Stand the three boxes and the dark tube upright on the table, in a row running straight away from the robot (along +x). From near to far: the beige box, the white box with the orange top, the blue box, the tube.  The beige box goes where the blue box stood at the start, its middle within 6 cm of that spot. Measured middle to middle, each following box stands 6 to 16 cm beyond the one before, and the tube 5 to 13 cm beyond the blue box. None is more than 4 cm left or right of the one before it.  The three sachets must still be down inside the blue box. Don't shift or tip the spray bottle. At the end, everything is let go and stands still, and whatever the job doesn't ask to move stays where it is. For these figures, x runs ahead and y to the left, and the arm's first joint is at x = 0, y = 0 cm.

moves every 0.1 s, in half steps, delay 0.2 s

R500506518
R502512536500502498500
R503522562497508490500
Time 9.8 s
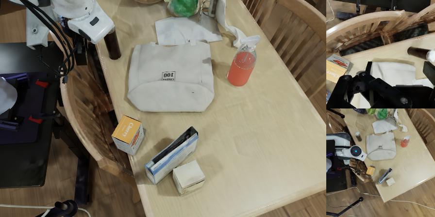C563 R440654375480595523490475596088e338556367

R506528584496516484500
R504532598495524478500
R498530601493530473500
R494528599492532469500
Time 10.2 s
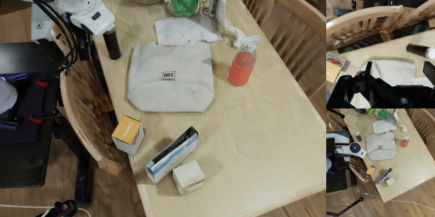C563 R442658384486597522492477597088e337556367

R491526596490534467500
R491526594490536467500
R491528592490536469500
R493532590488536469500
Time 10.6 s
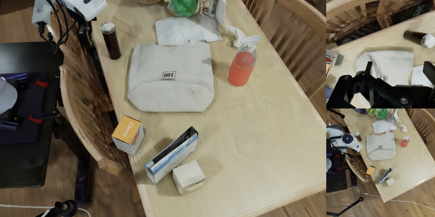C563 R443664399503599517503483599088e331557370

R496534585486538469500
R498538581484538470500
R501542574483538472500
R506548568481538472500
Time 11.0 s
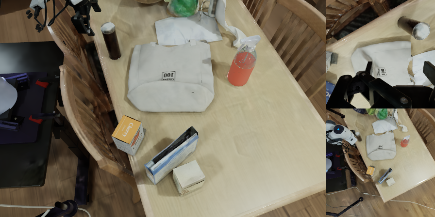C563 R443669414519598509518488598088e327558374

R512556565481538474500
R514562565481538474500
R516568567481538476500
R516546550488526483500
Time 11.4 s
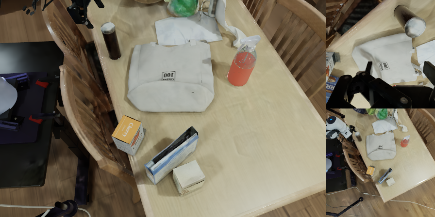C563 R442676424533594493534495594088e328558382

R520542550492524487500
R524536546495522489500
R521538542493522489500
R516528534495518495500
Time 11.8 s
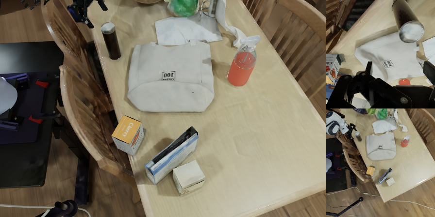C563 R442684430541589481545499589088e335559391

R514524529498514496500
R515520522500510498500
R512520517498508498500
R510520515500508500500
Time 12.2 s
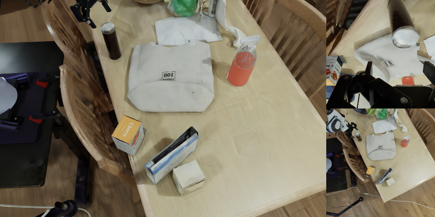C563 R443689434542587476550499587088e343559394

R510516515500508500500
R510512515500506500500
R510510513500506498500
R509508509498506498500
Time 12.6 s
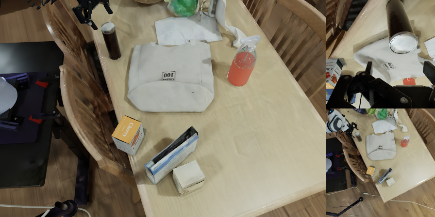C563 R443693436542587475552500585088e349560394

R509504507498506496500
R508500503498504496500
R510498503
R510498501
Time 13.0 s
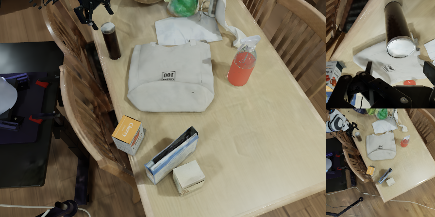C563 R443695437541588474553500585088e350560396

R510496501
R510496503
R508496503
R506498503
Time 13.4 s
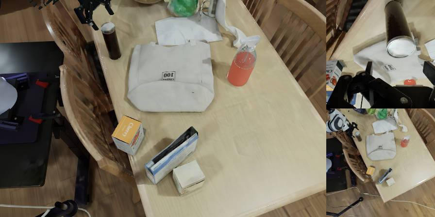C563 R444695437541587474553500585088e350561397

hold
hold
hold
hold
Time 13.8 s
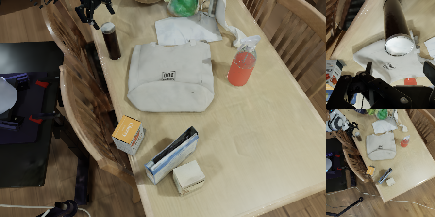C563 R445694437542586473554500584088e349561398

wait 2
R503518508
R510536515
R511546511
R512548503
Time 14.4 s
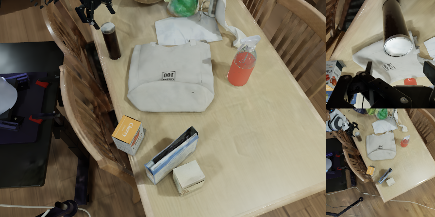C563 R444696439541587474555498583088e349562401

R512552497494496499500
R510554497494496499500
R510550497494496499500
R510544499496494498500
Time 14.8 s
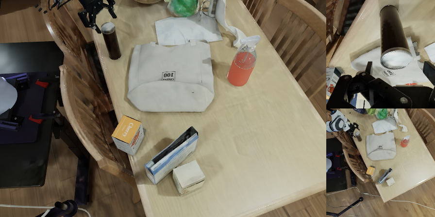C563 R445704439541587474556498583088e348566410

R510526501496494498500
R510512501496494500500
R510502503498494500460
R509498505498496502460
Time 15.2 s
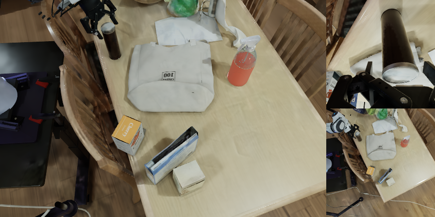C563 R445710439542587473556499583088e348570416

R507496505498496502460
R506496503498496502460
R504496503498496500460
R502498502498498500460
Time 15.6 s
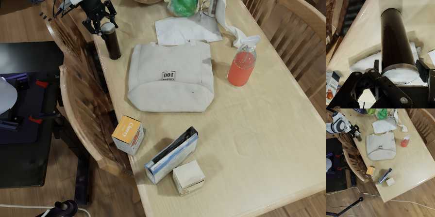C563 R446710439542587473555499583058e348571417

R500486500500498500460
R500470500500500500460
R500444500500500500460
R498422500
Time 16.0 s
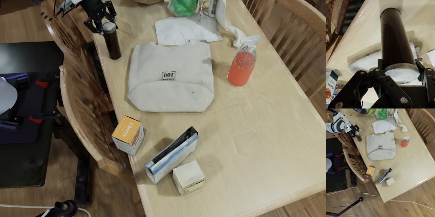C563 R446709439542587473554500584056e348570417

R490432501
R486454500
R483476496
R487488492
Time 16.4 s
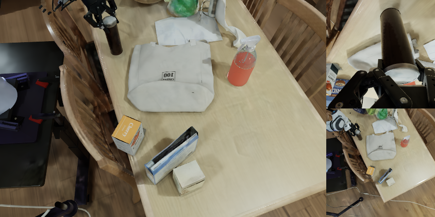C563 R448701440543586473554499584056e346568413

R489492491
R489494491
R487496493
R489498495
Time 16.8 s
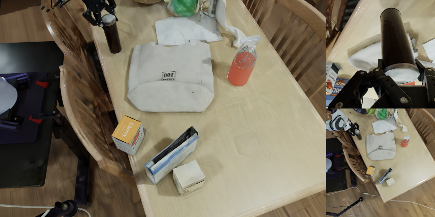C563 R447700440543586473554500584056e346566410

R492500497
R496500498
hold
hold
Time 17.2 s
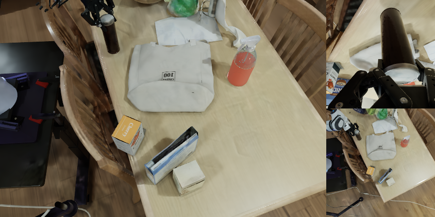C563 R446699439541587473553501585056e347565408

hold
hold
hold
hold
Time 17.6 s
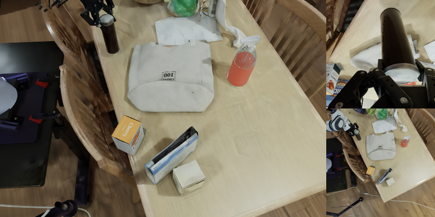C563 R446699439541587473554500584056e347565408

hold
R507478495
R511458489
R522442469
R529436456502498502490
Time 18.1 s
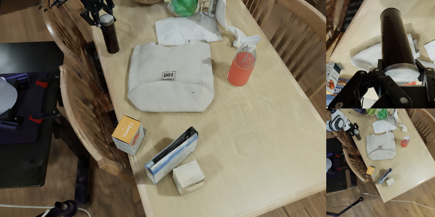C563 R446698438543586472554500584056e347564406

R535448441505496505490
R534464431505494507490
R533484425503492510490
R537492425503488508490
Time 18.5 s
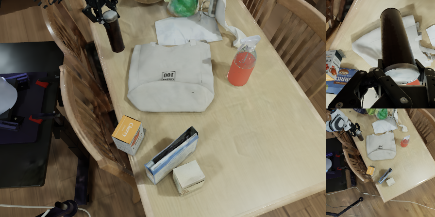C563 R453687430545585472555499584056e346561398

R542494430503486506490
R548492432502484504490
R555492435502484502490
R561494436502482502490
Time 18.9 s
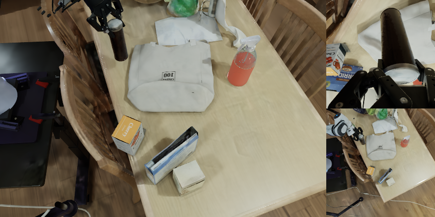C563 R459686417542586473553501585056e350559392

R567496436504482502490
R573496437504484502490
R580494442506484501490
R585492450506484501490
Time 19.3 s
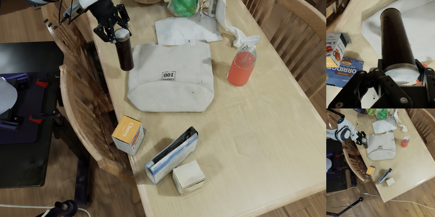C563 R466686405544586473549502587056e355559386

R589492457508486501490
R590492459510488501490
R592494461512490503490
R594496458510490503490
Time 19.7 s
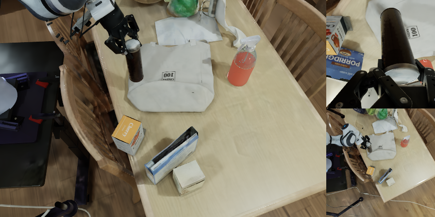C563 R477685394545585474543504590056e365559373

R594496458508488501490
R594496462504486502490
R597496466504486502490
R599496466502486502490
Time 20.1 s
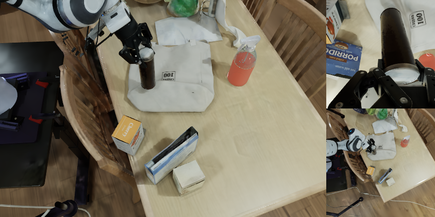C563 R489686385546586478542501591056e374563357

R601494466502484502490
R603494465502484500490
R605494465502484500490
R605494465502484500490
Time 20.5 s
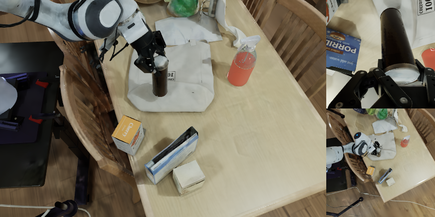C563 R500686377546587480538501592056e381569348

R607494465502484500490
R609492465502484500490
R609492465502484498490
R611492465502484498490
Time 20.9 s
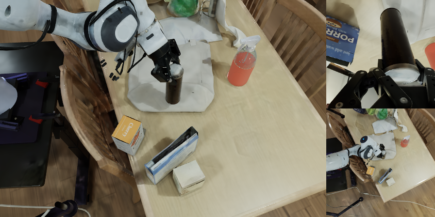C563 R512687370546587483534501594056e388576341

R608492463502484498490
R610492463502486500490
R610492463502486500490
R610492463502486500490
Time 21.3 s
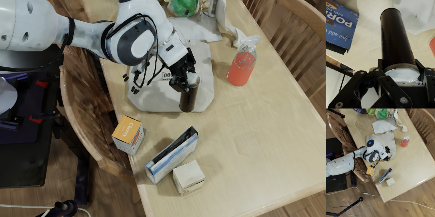C563 R525689362547587484530501595056e394584337

R610494463502486500490
R610494461504486498490
R610496459504486498490
R610496457504486498490
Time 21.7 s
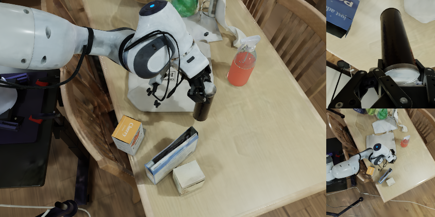C563 R537691355547587486526502597056e401594334

R607500455504486498490
R607502455504486498490
R605510455503488496490
R603516453503488496490
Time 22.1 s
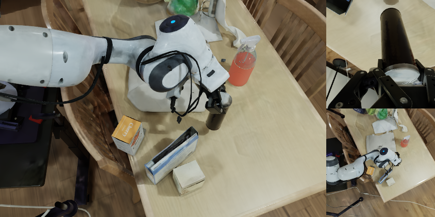C563 R549694347547588488522502598056e407605333

R597524456503490496490
R588524459503492496490
R577516467503494496490
R562512476501494494490
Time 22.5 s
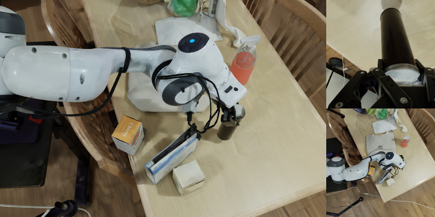C563 R558701341546588490519501598056e413617335

R550506484501494494490
R541500487501494494490
R537494489501496494490
R533488490501496494490
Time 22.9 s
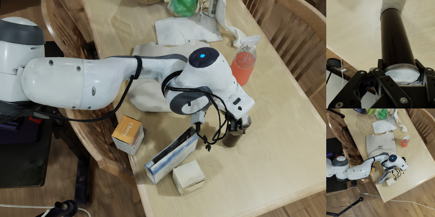C563 R563708338546588491518501598056e417627338

R529478492501496494490
R526480495501496494490
R522486495501496494490
R520492496501496494490
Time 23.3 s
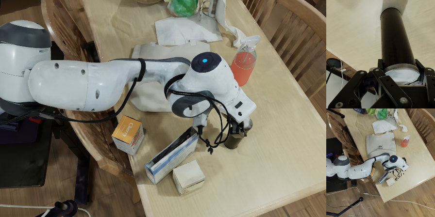C563 R564710337547588490518501598056e418630340

R520496498502494496490
R518496498503494496490
R518496496503494496490
R516496498503496496490
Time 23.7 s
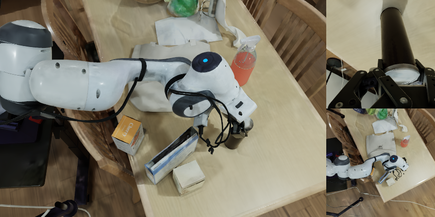C563 R565710337547588490518501598056e419631340

R516496498502496496490
R514496498502496496490
R514496498502496496490
R514496498503496496490
R514496498503496496490
R514496498503496496519
R514496498503496496519
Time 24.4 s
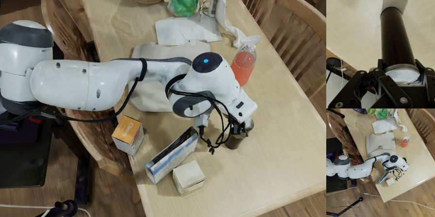C563 R565710337547588490518501598056e419631341

R514496498503496496519
R516492498503496496514
R518462498501496494505
R516438498499496494500
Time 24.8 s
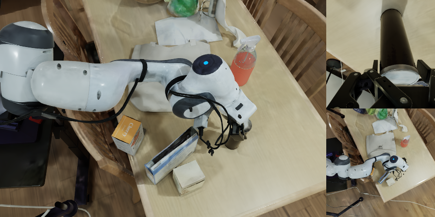C563 R565712337546588491518500598075e419632341

R491420495
R465406494500496500500
R433410492501484510500
R404422487502474518500
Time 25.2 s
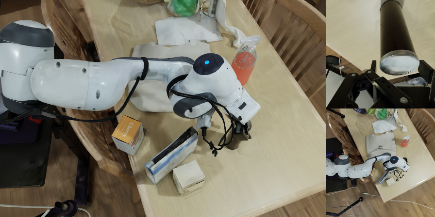C563 R568705336550586492517500599075e418629340

R379442484501464528500
R367458486498456532500
R360470491496452537500
R361478497494450537500
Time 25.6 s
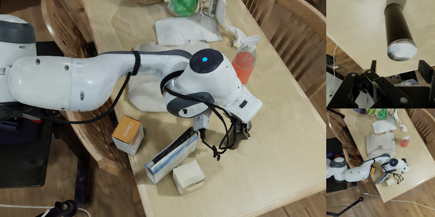C563 R559695332544590500504499600075e413620333

R361486499492448535493
R363492496490448535493
R364498492488448534494
R366500490488448534500
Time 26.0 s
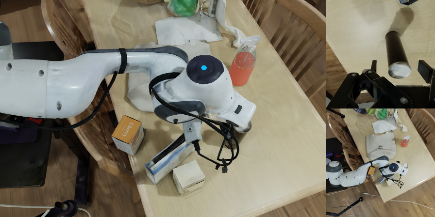C563 R543695330528596507480499598068e407613326

R366500488486450532500
R372498487483452530500
R394494491487464524500
R402488492487468522500
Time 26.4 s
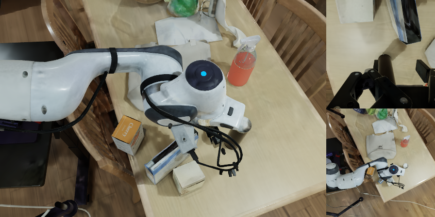C563 R529697327513599507457499590068e403609323

R410484493486472520500
R414482492486474518500
R420482491488476516500
R431482492489482511500
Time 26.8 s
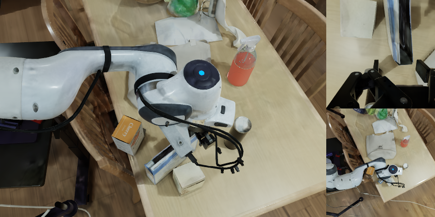C563 R520698326504600504445499583068e400605322

R437484492489486511500
R441486493491488509500
R441488493491488509500
R443490493491490509500
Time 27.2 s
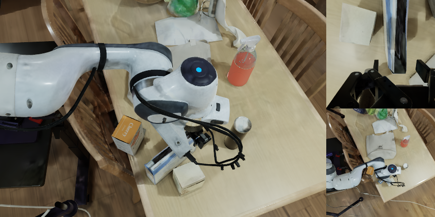C563 R516698325500600502439499579068e399603322

R442490491491490509500
R445488493491492507500
R451486492491492507500
R457486493491494505500
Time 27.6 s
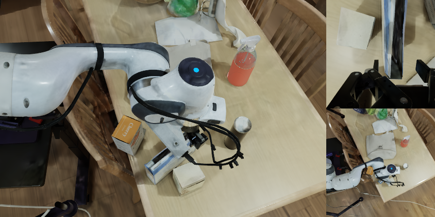C563 R513699325498600501436498577068e397602322

R461484495491496505500
R465484494493496505500
R465484494493496505500
R465486494493496505500
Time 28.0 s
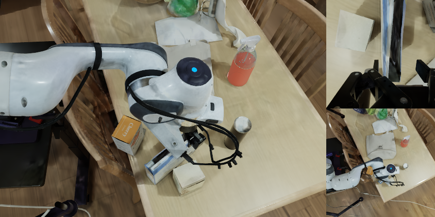C563 R512699325498600500436498576068e396601321

R467486496492498503500
R474492501494498503500
R482498504
R493502505
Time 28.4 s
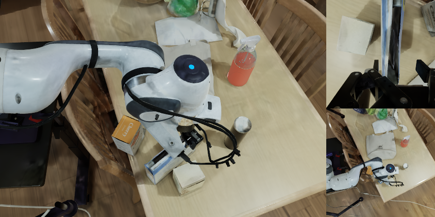C563 R508697324497600498435500576068e395598322

R500506504
R506506501
R508504499
R510502499
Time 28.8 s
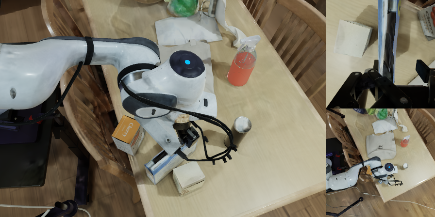C563 R506697324496600496434500575068e394596322

R510502501
R510502501
R508502501
R508502501
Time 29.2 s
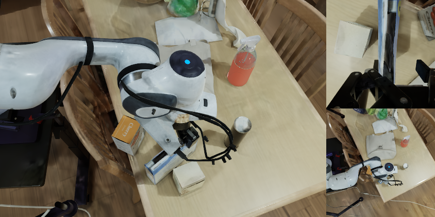C563 R506697324496600496434500575068e394596322

R508502501
R508502501
R508502501
R506502501
R504502502
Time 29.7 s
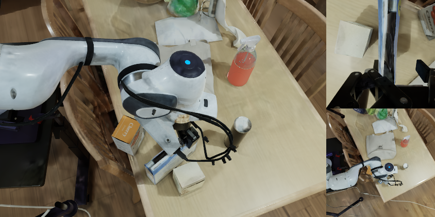C563 R507697324496600497435500576068e394597322

hold
hold
hold
hold
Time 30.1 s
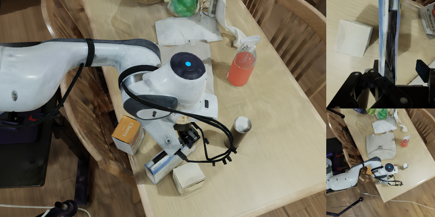C563 R507697324496600497435500576068e394598321

R505508495
R511518491500498500500
R514526486500496500500
R516534482
R512548484
R509558489
R505572493
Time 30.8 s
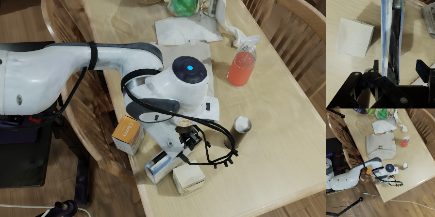C563 R509701323497600497435500576068e396600321

R505580493
R503576494
R503568494
R503544494
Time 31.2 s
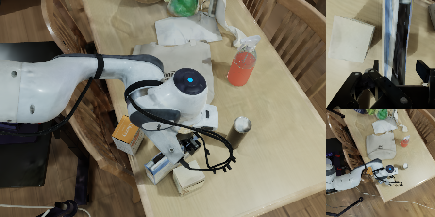C563 R509712323496600498434500576068e398605320

R503522492
R503506492498498500460
R503498490496498500460
R501498492498498500460
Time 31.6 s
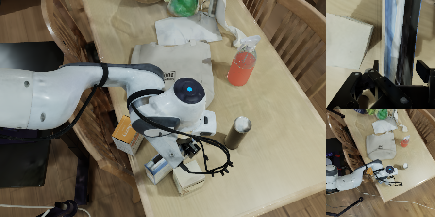C563 R510717323496600498434499575066e400608320

R499500494498496500460
R498500496498496502460
R496500498498498502460
R496486498498500502460
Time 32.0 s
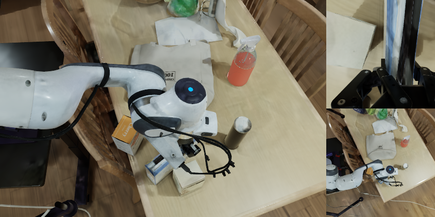C563 R510717322497600497433500575046e400608321

R494472499500500502460
R494446499
R494422501
R490430503
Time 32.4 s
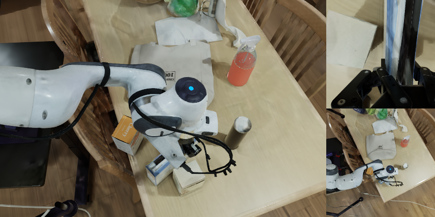C563 R511716322497600496433501574046e400607321

R487446506
R485468508
R483484512
R482490514505500505490
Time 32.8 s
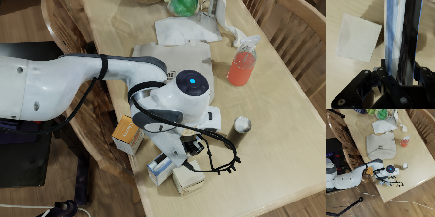C563 R512708320498600495433503574046e399604322

R485490512
R489492507
R492492503
R494496499
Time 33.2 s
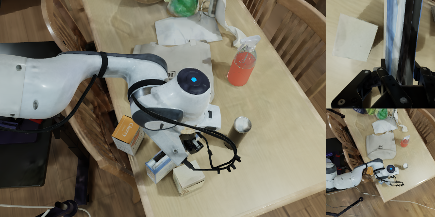C563 R511708322496600497433500574046e399603323

R494498497
R496500498
hold
hold
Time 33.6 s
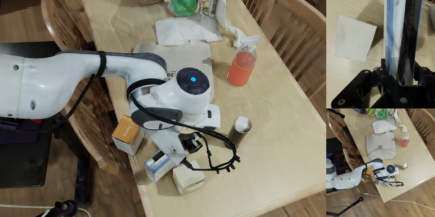C563 R510707322495600497433499574046e399603322

hold
hold
hold
hold
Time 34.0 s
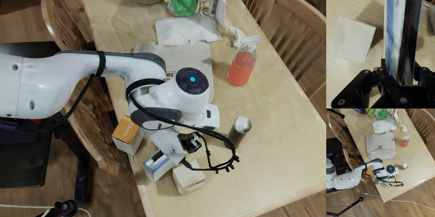C563 R510707322496600497433499574046e398602322

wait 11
R506488519
R511474539
R519458560
R523448576
R528446579498494500490
R528448579496486502490
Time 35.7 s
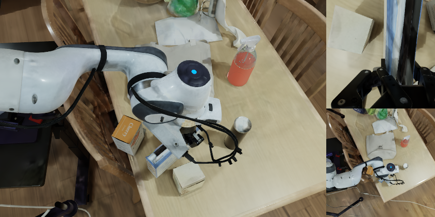C563 R512704329497600498432500573046e400601325

R526458569497472504490
R527468559498460504490
R532478550498450504490
R536484544500446504490
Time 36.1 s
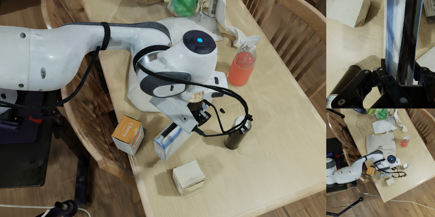C563 R517697342499600496424501565046e402599330

R545490537500446504490
R552494532500444504490
R564502516500444504490
R572508499500444504490
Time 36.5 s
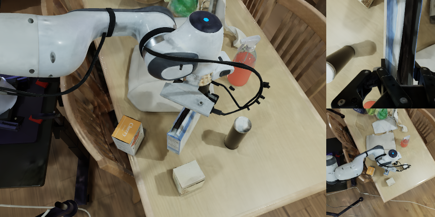C563 R522693349500600495409502542046e406600335

R574514477500444504490
R574520459500444504490
R566536450498444504490
R562548446498446504490
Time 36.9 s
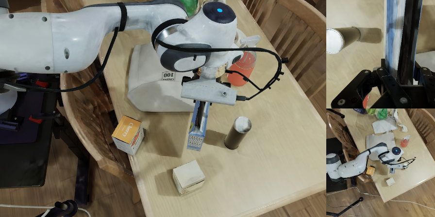C563 R531691350501600495401502513046e411606339

R549566456499446506490
R538578463499446506490
R525590473499446506490
R515592478498450504490
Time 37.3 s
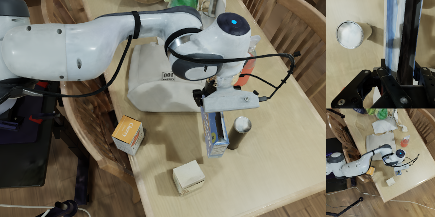C563 R538696346503600496401502485046e416615342

R510576481498462504490
R510568483498476500490
R510558483498486500490
R510554483498492500490
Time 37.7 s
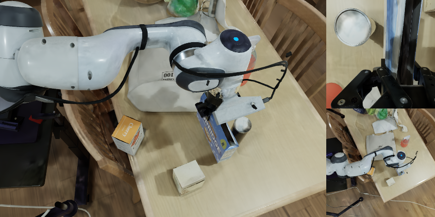C563 R539706345501600496407500464046e418622344

R508550485498494500490
R508546485
R508540485
R508538485
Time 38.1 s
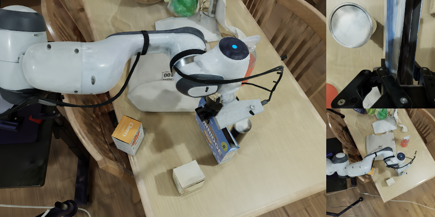C563 R539710345501600497408500461046e419624344

R508538485
R508540485
R508540485
R508536485
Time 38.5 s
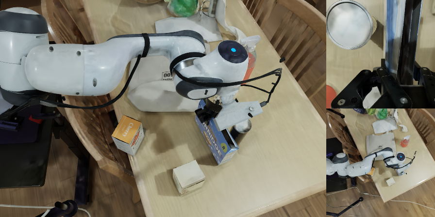C563 R539713345501600497408500460046e419626344

R508530483
R508526483
R506522483
R506522485
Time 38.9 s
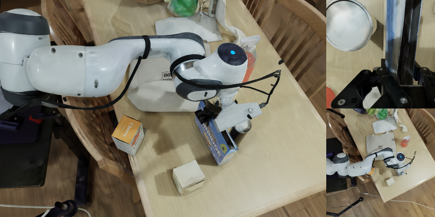C563 R539714345501600497408500460046e419627344

R506522485
R505522487
R505516491
R504508498
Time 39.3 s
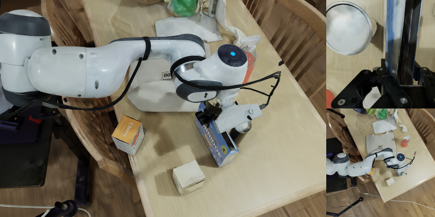C563 R539716343502600496408500460046e420628344

hold
hold
hold
R496500500
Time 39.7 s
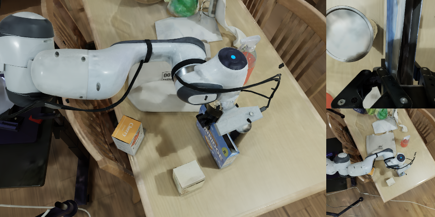C563 R540717343502600495408500460046e420630345

R496500500
R496500500
R496500500
R496500500
R496500500
R496500500
R496500500
R496500500
R496500500
R496500500
R496500500
R496500500
R496500500500500500520
R496500500500500500520
R496500500500500500520
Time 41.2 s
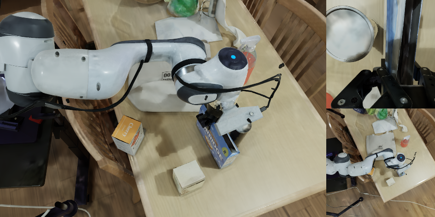C563 R540717343502600495408500460046e420630345

R498498502500500500513
R500464502500500498505
R500432502
R488396499502502500500
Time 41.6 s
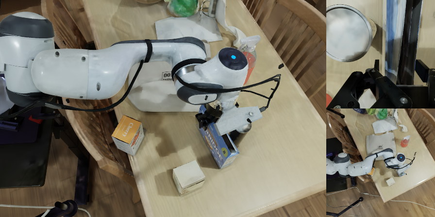C563 R540717343501600495408499460065e420629345

R473372497502506502500
R447372496506516503523
R427382495508526503523
R409408495509532505521
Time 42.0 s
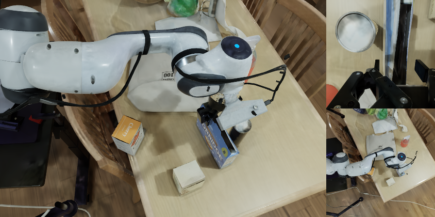C563 R539702343502600496408500461067e418621343

R395428495509534505512
R387450496509536505500
R383464498508536503500
R383478500508536503500
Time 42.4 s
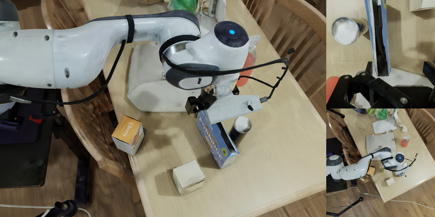C563 R529689341500600501403500475088e409607335

R381486500508538501500
R381494500508538499500
R381498500508538499500
R381502498508538499500
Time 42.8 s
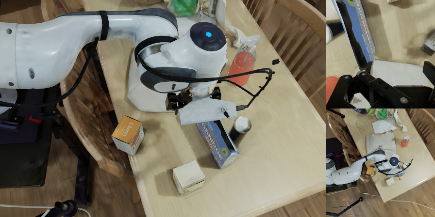C563 R514686341498600507401499490088e398595328

R383506498508538497500
R387510496508540497500
R386514494508540497500
R390520491505540495500
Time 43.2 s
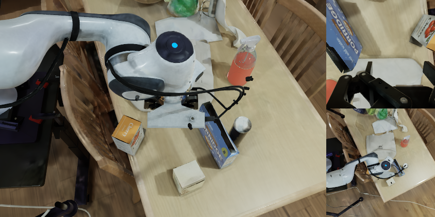C563 R499688340499599513400499505088e385586324

R394524491505540495500
R398530488505540495500
R400534488505540495500
R430522490503532496500
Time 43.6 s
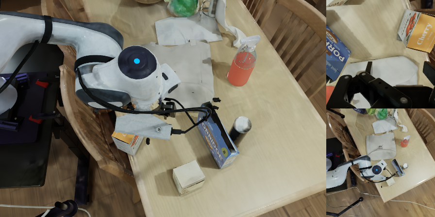C563 R484692339502598518402498521088e374578324

R438522489502530496500
R451520492501526494500
R455520491501526494500
R467514492499520494500
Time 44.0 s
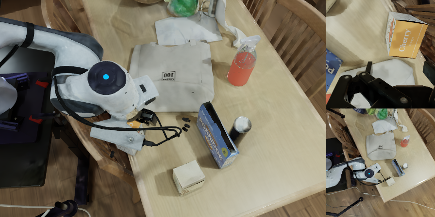C563 R473697338504598520405498532088e367574325

R477514491498518496500
R485512492498514496500
R491512493498514496500
R493512489497512494500
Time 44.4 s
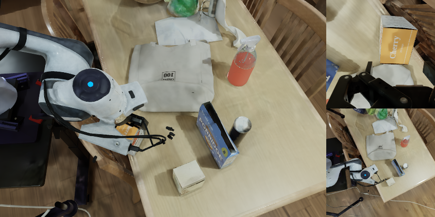C563 R468701338506598521407498536088e364573326

R494514487497512494500
R494514485497512494500
R494512485498512496500
R496512484498512496500
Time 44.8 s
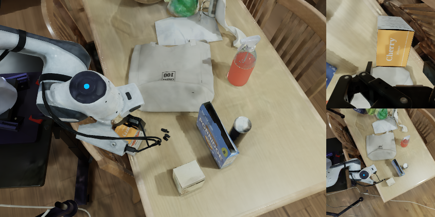C563 R466703339506597522407498538088e364573326

R500506486498510496500
R505502487495510495500
R509498489495508495500
R509498489495508495500
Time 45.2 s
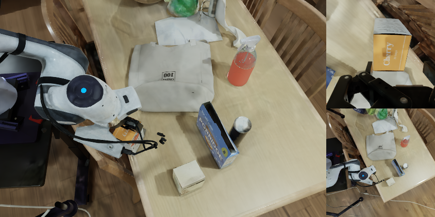C563 R465705338506597522408497539088e364573325

R508498487496508497500
R508496487496508497500
R507498487496508497500
R503498492496506498500
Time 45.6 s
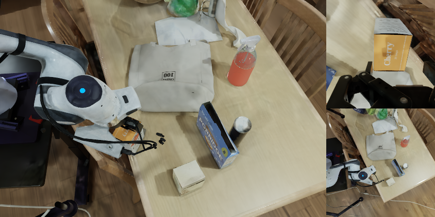C563 R465705338508597522408499540088e364573326

hold
hold
hold
hold
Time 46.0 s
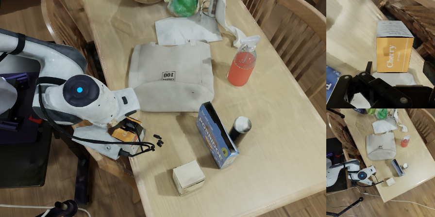C563 R465705336509598519409500542088e364572327

hold
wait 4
R506514501
R512528499
R514538498
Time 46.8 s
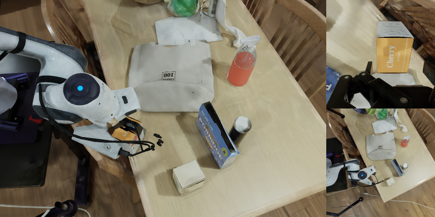C563 R465705336509598519409500542088e365572327

R514544500
R514550500
R514554500
R514552500
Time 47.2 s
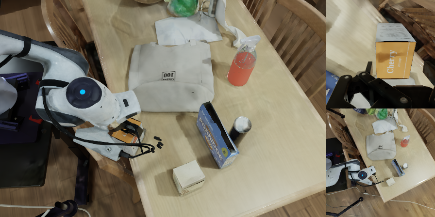C563 R465710336509598518410500543088e368574327

R516548500
R516534500
R516522500
R516514500502498498460
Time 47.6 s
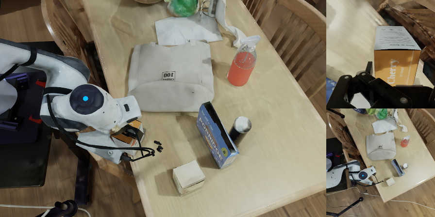C563 R465717336509598519410500543088e370576324

R514510498502498498460
R512508499502498500460
R508506501502500500460
R502492502502500500460
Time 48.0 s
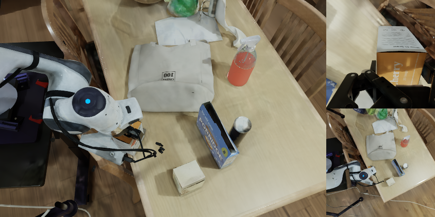C563 R467718336509598519409501542069e372578323

R498478500502500502460
R494452501502500502460
R494426501
R490434501
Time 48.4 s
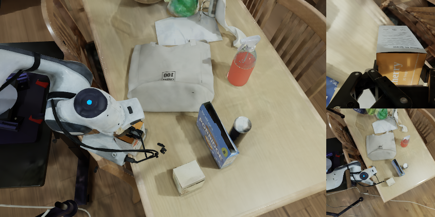C563 R468717336510598520409501542068e371578322

R481452496
R477472497497494504490
R476484501498494504490
R474488501498494504490
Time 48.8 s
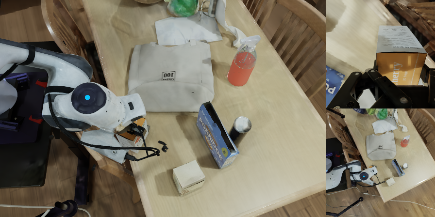C563 R470710336512597520410502544068e368577323

R474488501498494504490
R476488501498496504490
R482492500
R488494499
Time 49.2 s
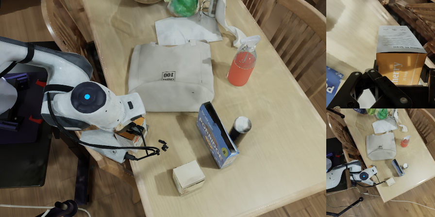C563 R468709336510597521410500543068e368575324

R494498499
hold
hold
R504502502
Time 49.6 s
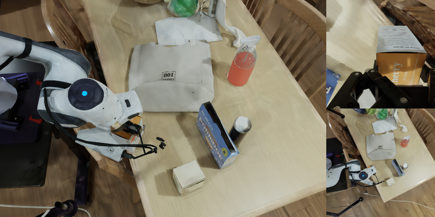C563 R466708336509598519409500542068e367574326

R504502502
R504502502
R504502502
R504502502
R504502502
R504502502
R504502502
R506502501
R506502501
R506500499
R506500499
R506500497
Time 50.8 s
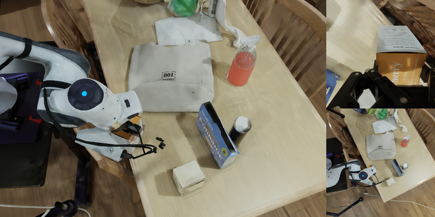C563 R466708336509598520409499542068e367574326

R504500498
hold
hold
hold
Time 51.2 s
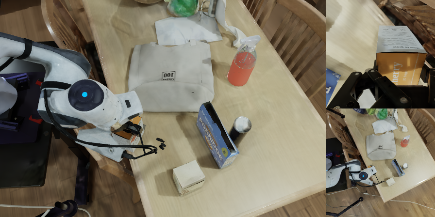C563 R467708336509598520409500542068e367574325

hold
R522500497500498500490
R544498495500494500490
R572498493500488500490
R588498495500480502490
R598498494498474502490
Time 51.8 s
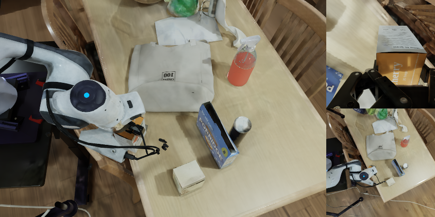C563 R471708335510597520409501542068e369576325

R602500492498470504490
R603500490500470504490
R603500488500470504490
R605502485500470502490
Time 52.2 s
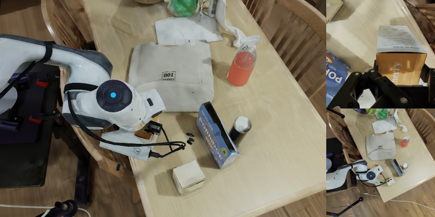C563 R485706335508597521405501530068e377582322

R605506485498470502490
R607510487498470502490
R607514487498468502490
R603522488498470502490
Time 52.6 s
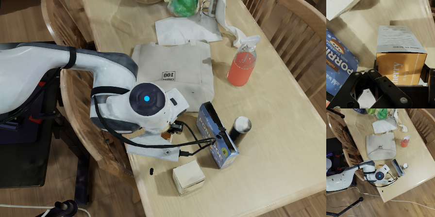C563 R499706333505597522401501516068e387591321

R595526487498474504490
R579526486498480504490
R559532489498484502490
R541534489498490502490
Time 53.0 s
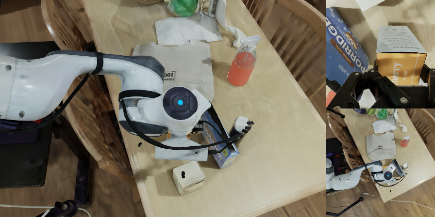C563 R512708333501597523400501504068e397601322

R527534491498492502490
R519528490498494502490
R515522492496494502490
R511516493496496502490
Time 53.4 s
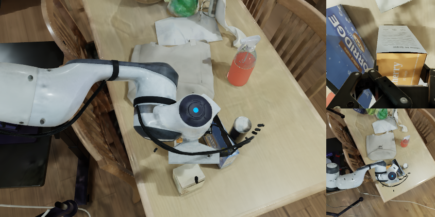C563 R516714332501597524400501500068e402609323

R509514495496496502490
R507512495496496502490
R505512495494496501490
R505508495494496501490
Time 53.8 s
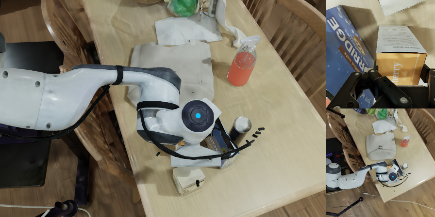C563 R517717332500597524400500500068e404612323

R503504496494496501490
R503504496494496501490
R503504494
R503504494
R503504494
R503504496
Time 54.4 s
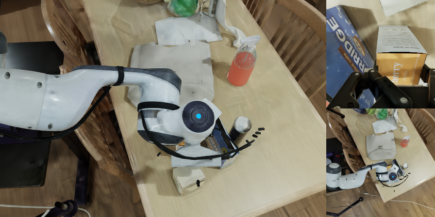C563 R517718332500597524400500499068e404612323

R502504496
R502502496
R500502496
R498502496
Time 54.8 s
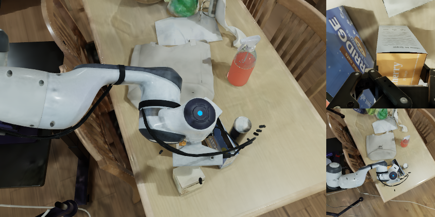C563 R518718332500598522400500498068e405612324

hold
hold
hold
R498502500502502502520
R498502500502502502520
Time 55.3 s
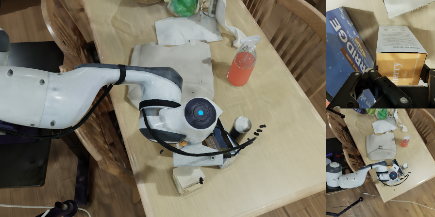C563 R518718331500598521400500498068e405612324

R498502500502502502519
R500500502502500500513
R503468506502500500505
R503438506
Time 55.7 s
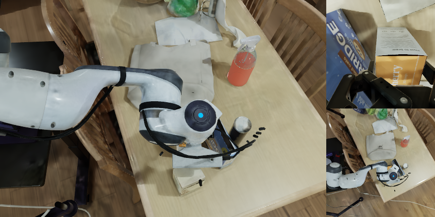C563 R517719330499598522400499498087e405613324

R502420500500506498500
R498410496500514500500
R490418487502530500500
R485426478502546502500
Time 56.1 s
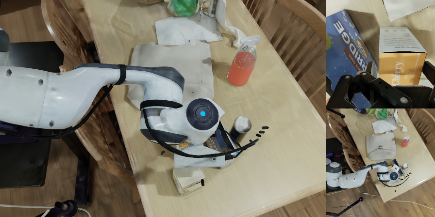C563 R519713329500598521400501499087e405611324

R480442470502554502500
R476456467502558502500
R475468463502562502500
R475474461500562500500
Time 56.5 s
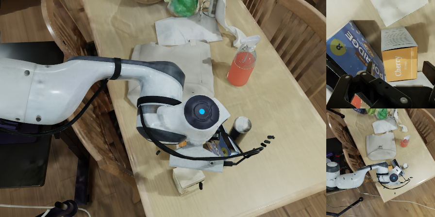C563 R520705324504598521402500520087e402607324

R475478461500564500500
R475478459500564500500
R475480459500564500500
R475482457500562500500
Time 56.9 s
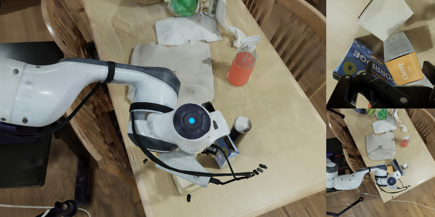C563 R520703317510598519412500547087e400603323

R475486457500562500500
R475488457500564500500
R475490459500564500500
R477492462500560500500
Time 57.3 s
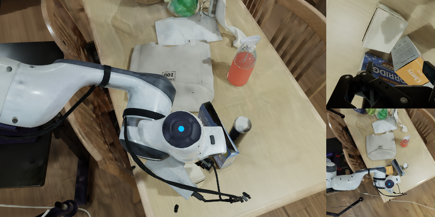C563 R519703309515598515428500570087e398600323

R479492474500548500500
R482498484500538500500
R483502492500530500500
R483504494500526498500
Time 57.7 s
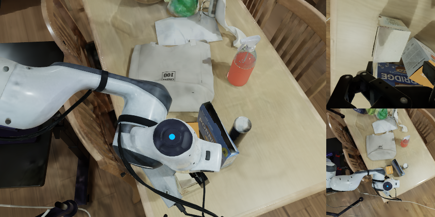C563 R518703302517598511446500584087e397599323

R483504496502522498500
R483504494502522498500
R483504494502520500500
R485504496500520500500
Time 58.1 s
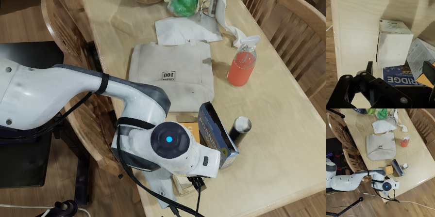C563 R517705300518598510453500588087e397599324

R488500501500516498500
R491496505502514498500
R491494507502510498500
R489494507502510498500
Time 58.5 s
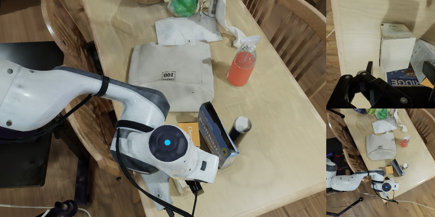C563 R517706299518598509457500590087e398599324

R489494507502510498500
R489494507502510498500
R487494506500506500500
R487494506
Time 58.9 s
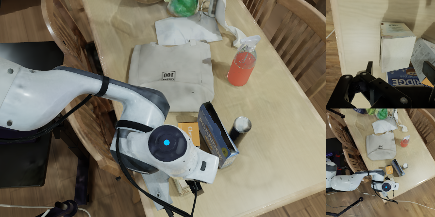C563 R517707299519598509459500591087e397599324

R491494505
R494496503
hold
hold
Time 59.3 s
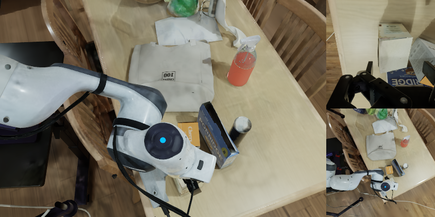C563 R515705300519598508461500592087e397597324

R504504500
R504504500
R504502500
R504502500
R504502500
R504502500
R504502500
R504502500
R504502500
R504502500
R504502500
R504502500
R504502498
R504502498
R504500498
R504500498
hold
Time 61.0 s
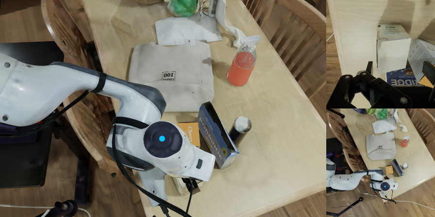C563 R515706300519598508461500592087e396597325

hold
hold
hold
hold
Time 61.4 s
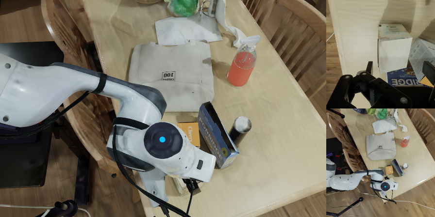C563 R516706300519598508461500592087e397597324

hold
R502514496500502500500
R505528491
R505540491
R505548493
R505552495
R505552495
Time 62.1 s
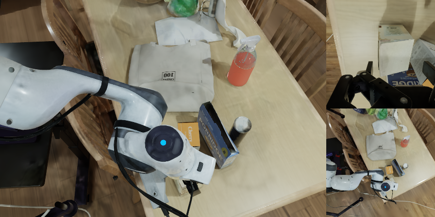C563 R516710299519598509461499592087e398599324

R505554493
R505554493
R505550491
R503544492
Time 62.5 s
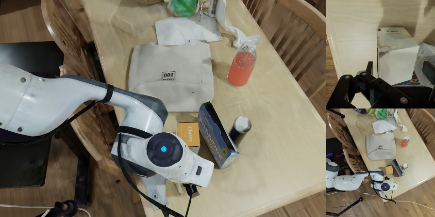C563 R516718300519598510462498592087e400603323

R503528492
R503514492
R503504492496500498460
R503500492496500498460
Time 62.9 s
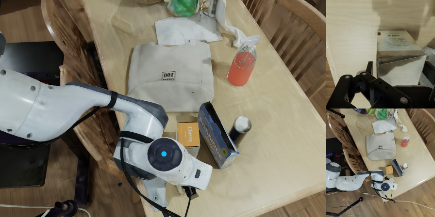C563 R516724300519598510462498592087e401607323

R501500494496500500460
R500502496498500500460
R498488496498502500460
R498476496500502500460
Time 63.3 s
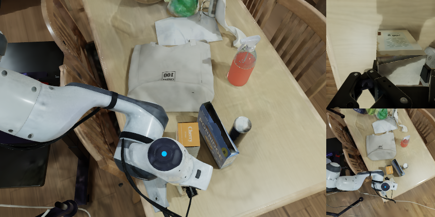C563 R517723299520598509461500592069e401607323

R498450498500502500460
R498424498500502500460
R494428501
R489440505
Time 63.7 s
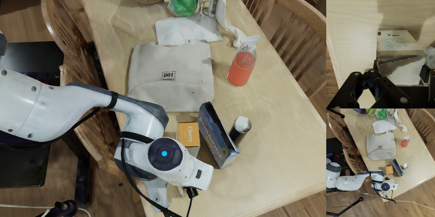C563 R518721298521598508461501592068e401606323

R485460512
R484476516505502505490
R482482518507502505490
R484482518506502503490
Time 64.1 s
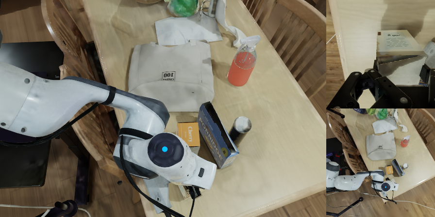C563 R519716296521598506461503592068e401604324

R486482516504502503490
R487484510
R489488505
R490494503
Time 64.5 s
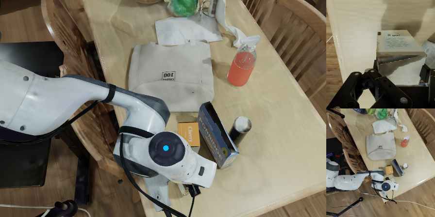C563 R518714298520598508461501592068e400602324

R494500501
R498504498
R502504500
R504502500
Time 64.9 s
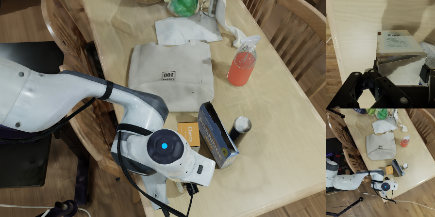C563 R516713299519598508461500592068e399601324

R506502499
R506502499
R506502499
R506502499
R506502497
R506502497
R506502497
R506502497
R506502497
R506502497
R504502498
R504502498
R504502498
R478502501500502500490
R452500502500506500490
R422498507500514500490
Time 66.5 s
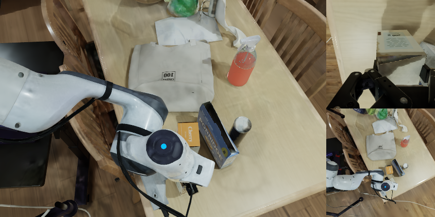C563 R516713299519598508462500592068e399600324

R395494515500520500490
R381484529500522502490
R372478540498524504490
R376474557498526504490
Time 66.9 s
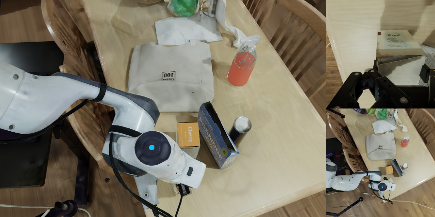C563 R509716299522597508469500595068e395596324

R384476570497528504490
R410482585497528504490
R433488593497528504490
R463496593497526504490
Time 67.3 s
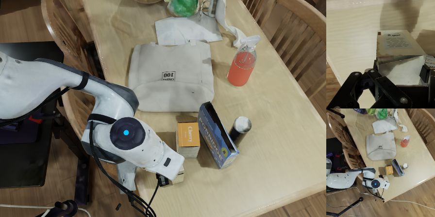C563 R498714308523597505481499598068e391587329

R480500583497524504490
R490500564496520502490
R488510538496514502490
R484516516496510502490
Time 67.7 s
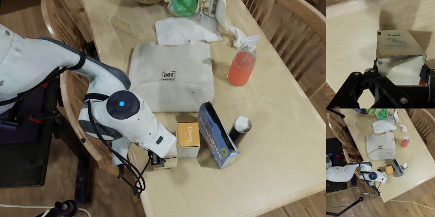C563 R497716322522598503493498600068e392582336

R480520502496508502490
R482522500496506502490
R486522502
R488522501
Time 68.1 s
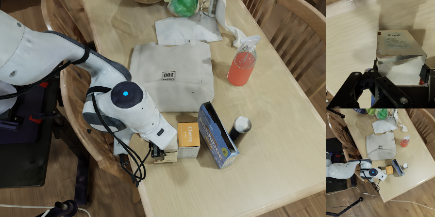C563 R497718325521598502497499600068e394583339

R488522499
R488522497
R489522495
R489516495
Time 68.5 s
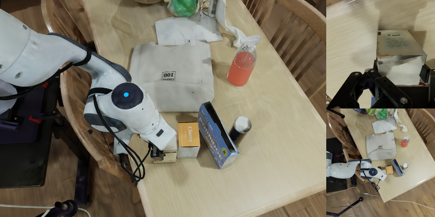C563 R497721326521598502498499600068e396584339

R491510495
R491504495
R493502495
R493502495
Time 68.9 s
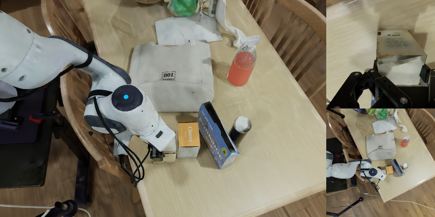C563 R496723326521598502499498600068e397585339

R493502495
R491500495
R491500495
R491500495
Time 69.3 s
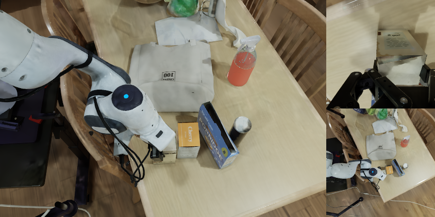C563 R496723326521598501498500600068e397585339

R492500497
R492500497
R492500497
R492500497
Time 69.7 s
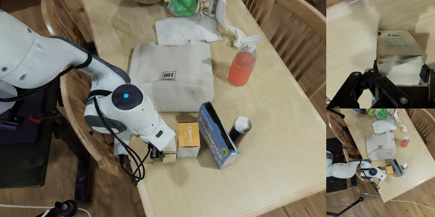C563 R496723325521598500498500600068e397585340

R492500499500500500520
R492500499500500500520
R492500499500500500520
R494498503500500500514
R497476506502498500505
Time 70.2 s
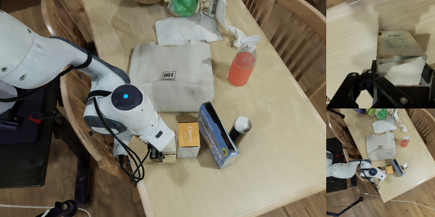C563 R496723324521598500499500600083e397584340

R499456506
R499418506
R497388506
R487368508
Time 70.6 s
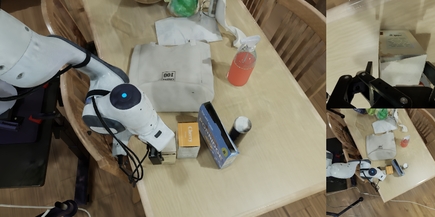C563 R496720324522597499498501600088e394582341

R477358511
R456366517502496504500
R437378526504496503500
R417404530505496505500
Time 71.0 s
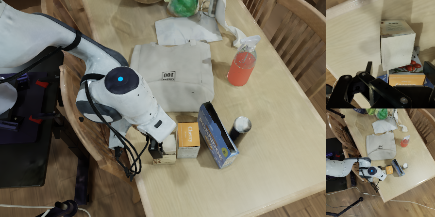C563 R497700324523597498500502600088e386573345

R407422533505496505500
R427452527503494506500
R450474520502494504500
R472490516504494503500
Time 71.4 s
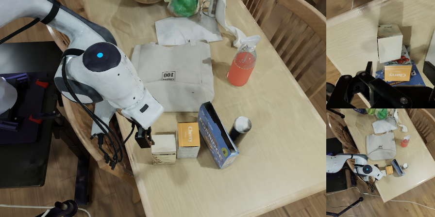C563 R487687327522597498501502600088e376565352

R485500512506494503500
R495502509506494501500
R499502508506494501500
R501500508504496502500
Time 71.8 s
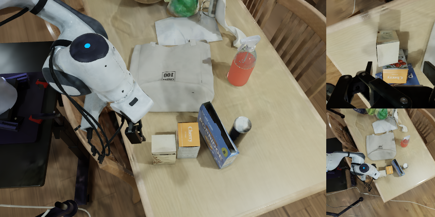C563 R483686328522598498500502600088e372563356

R503500506
R502498504
R504498502
R506498499
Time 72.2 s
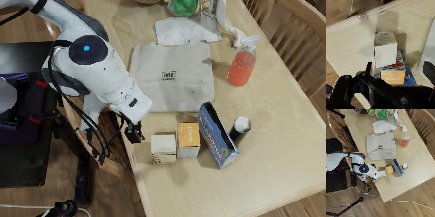C563 R483686329521598500499500600088e371563355

R506498497
R506498497
R504500498
hold
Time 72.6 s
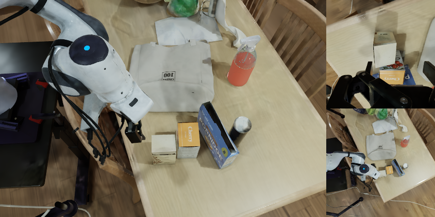C563 R483686329521598500498500600088e372563355

hold
hold
hold
hold
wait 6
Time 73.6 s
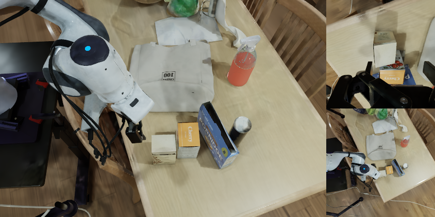C563 R483686329521598501498500600088e372563355

hold
hold
hold
hold
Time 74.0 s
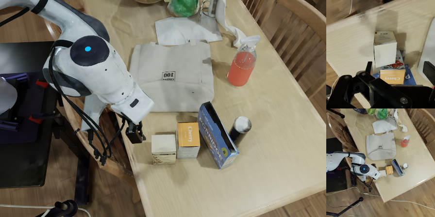C563 R483686329521598500498500600088e372563355

done
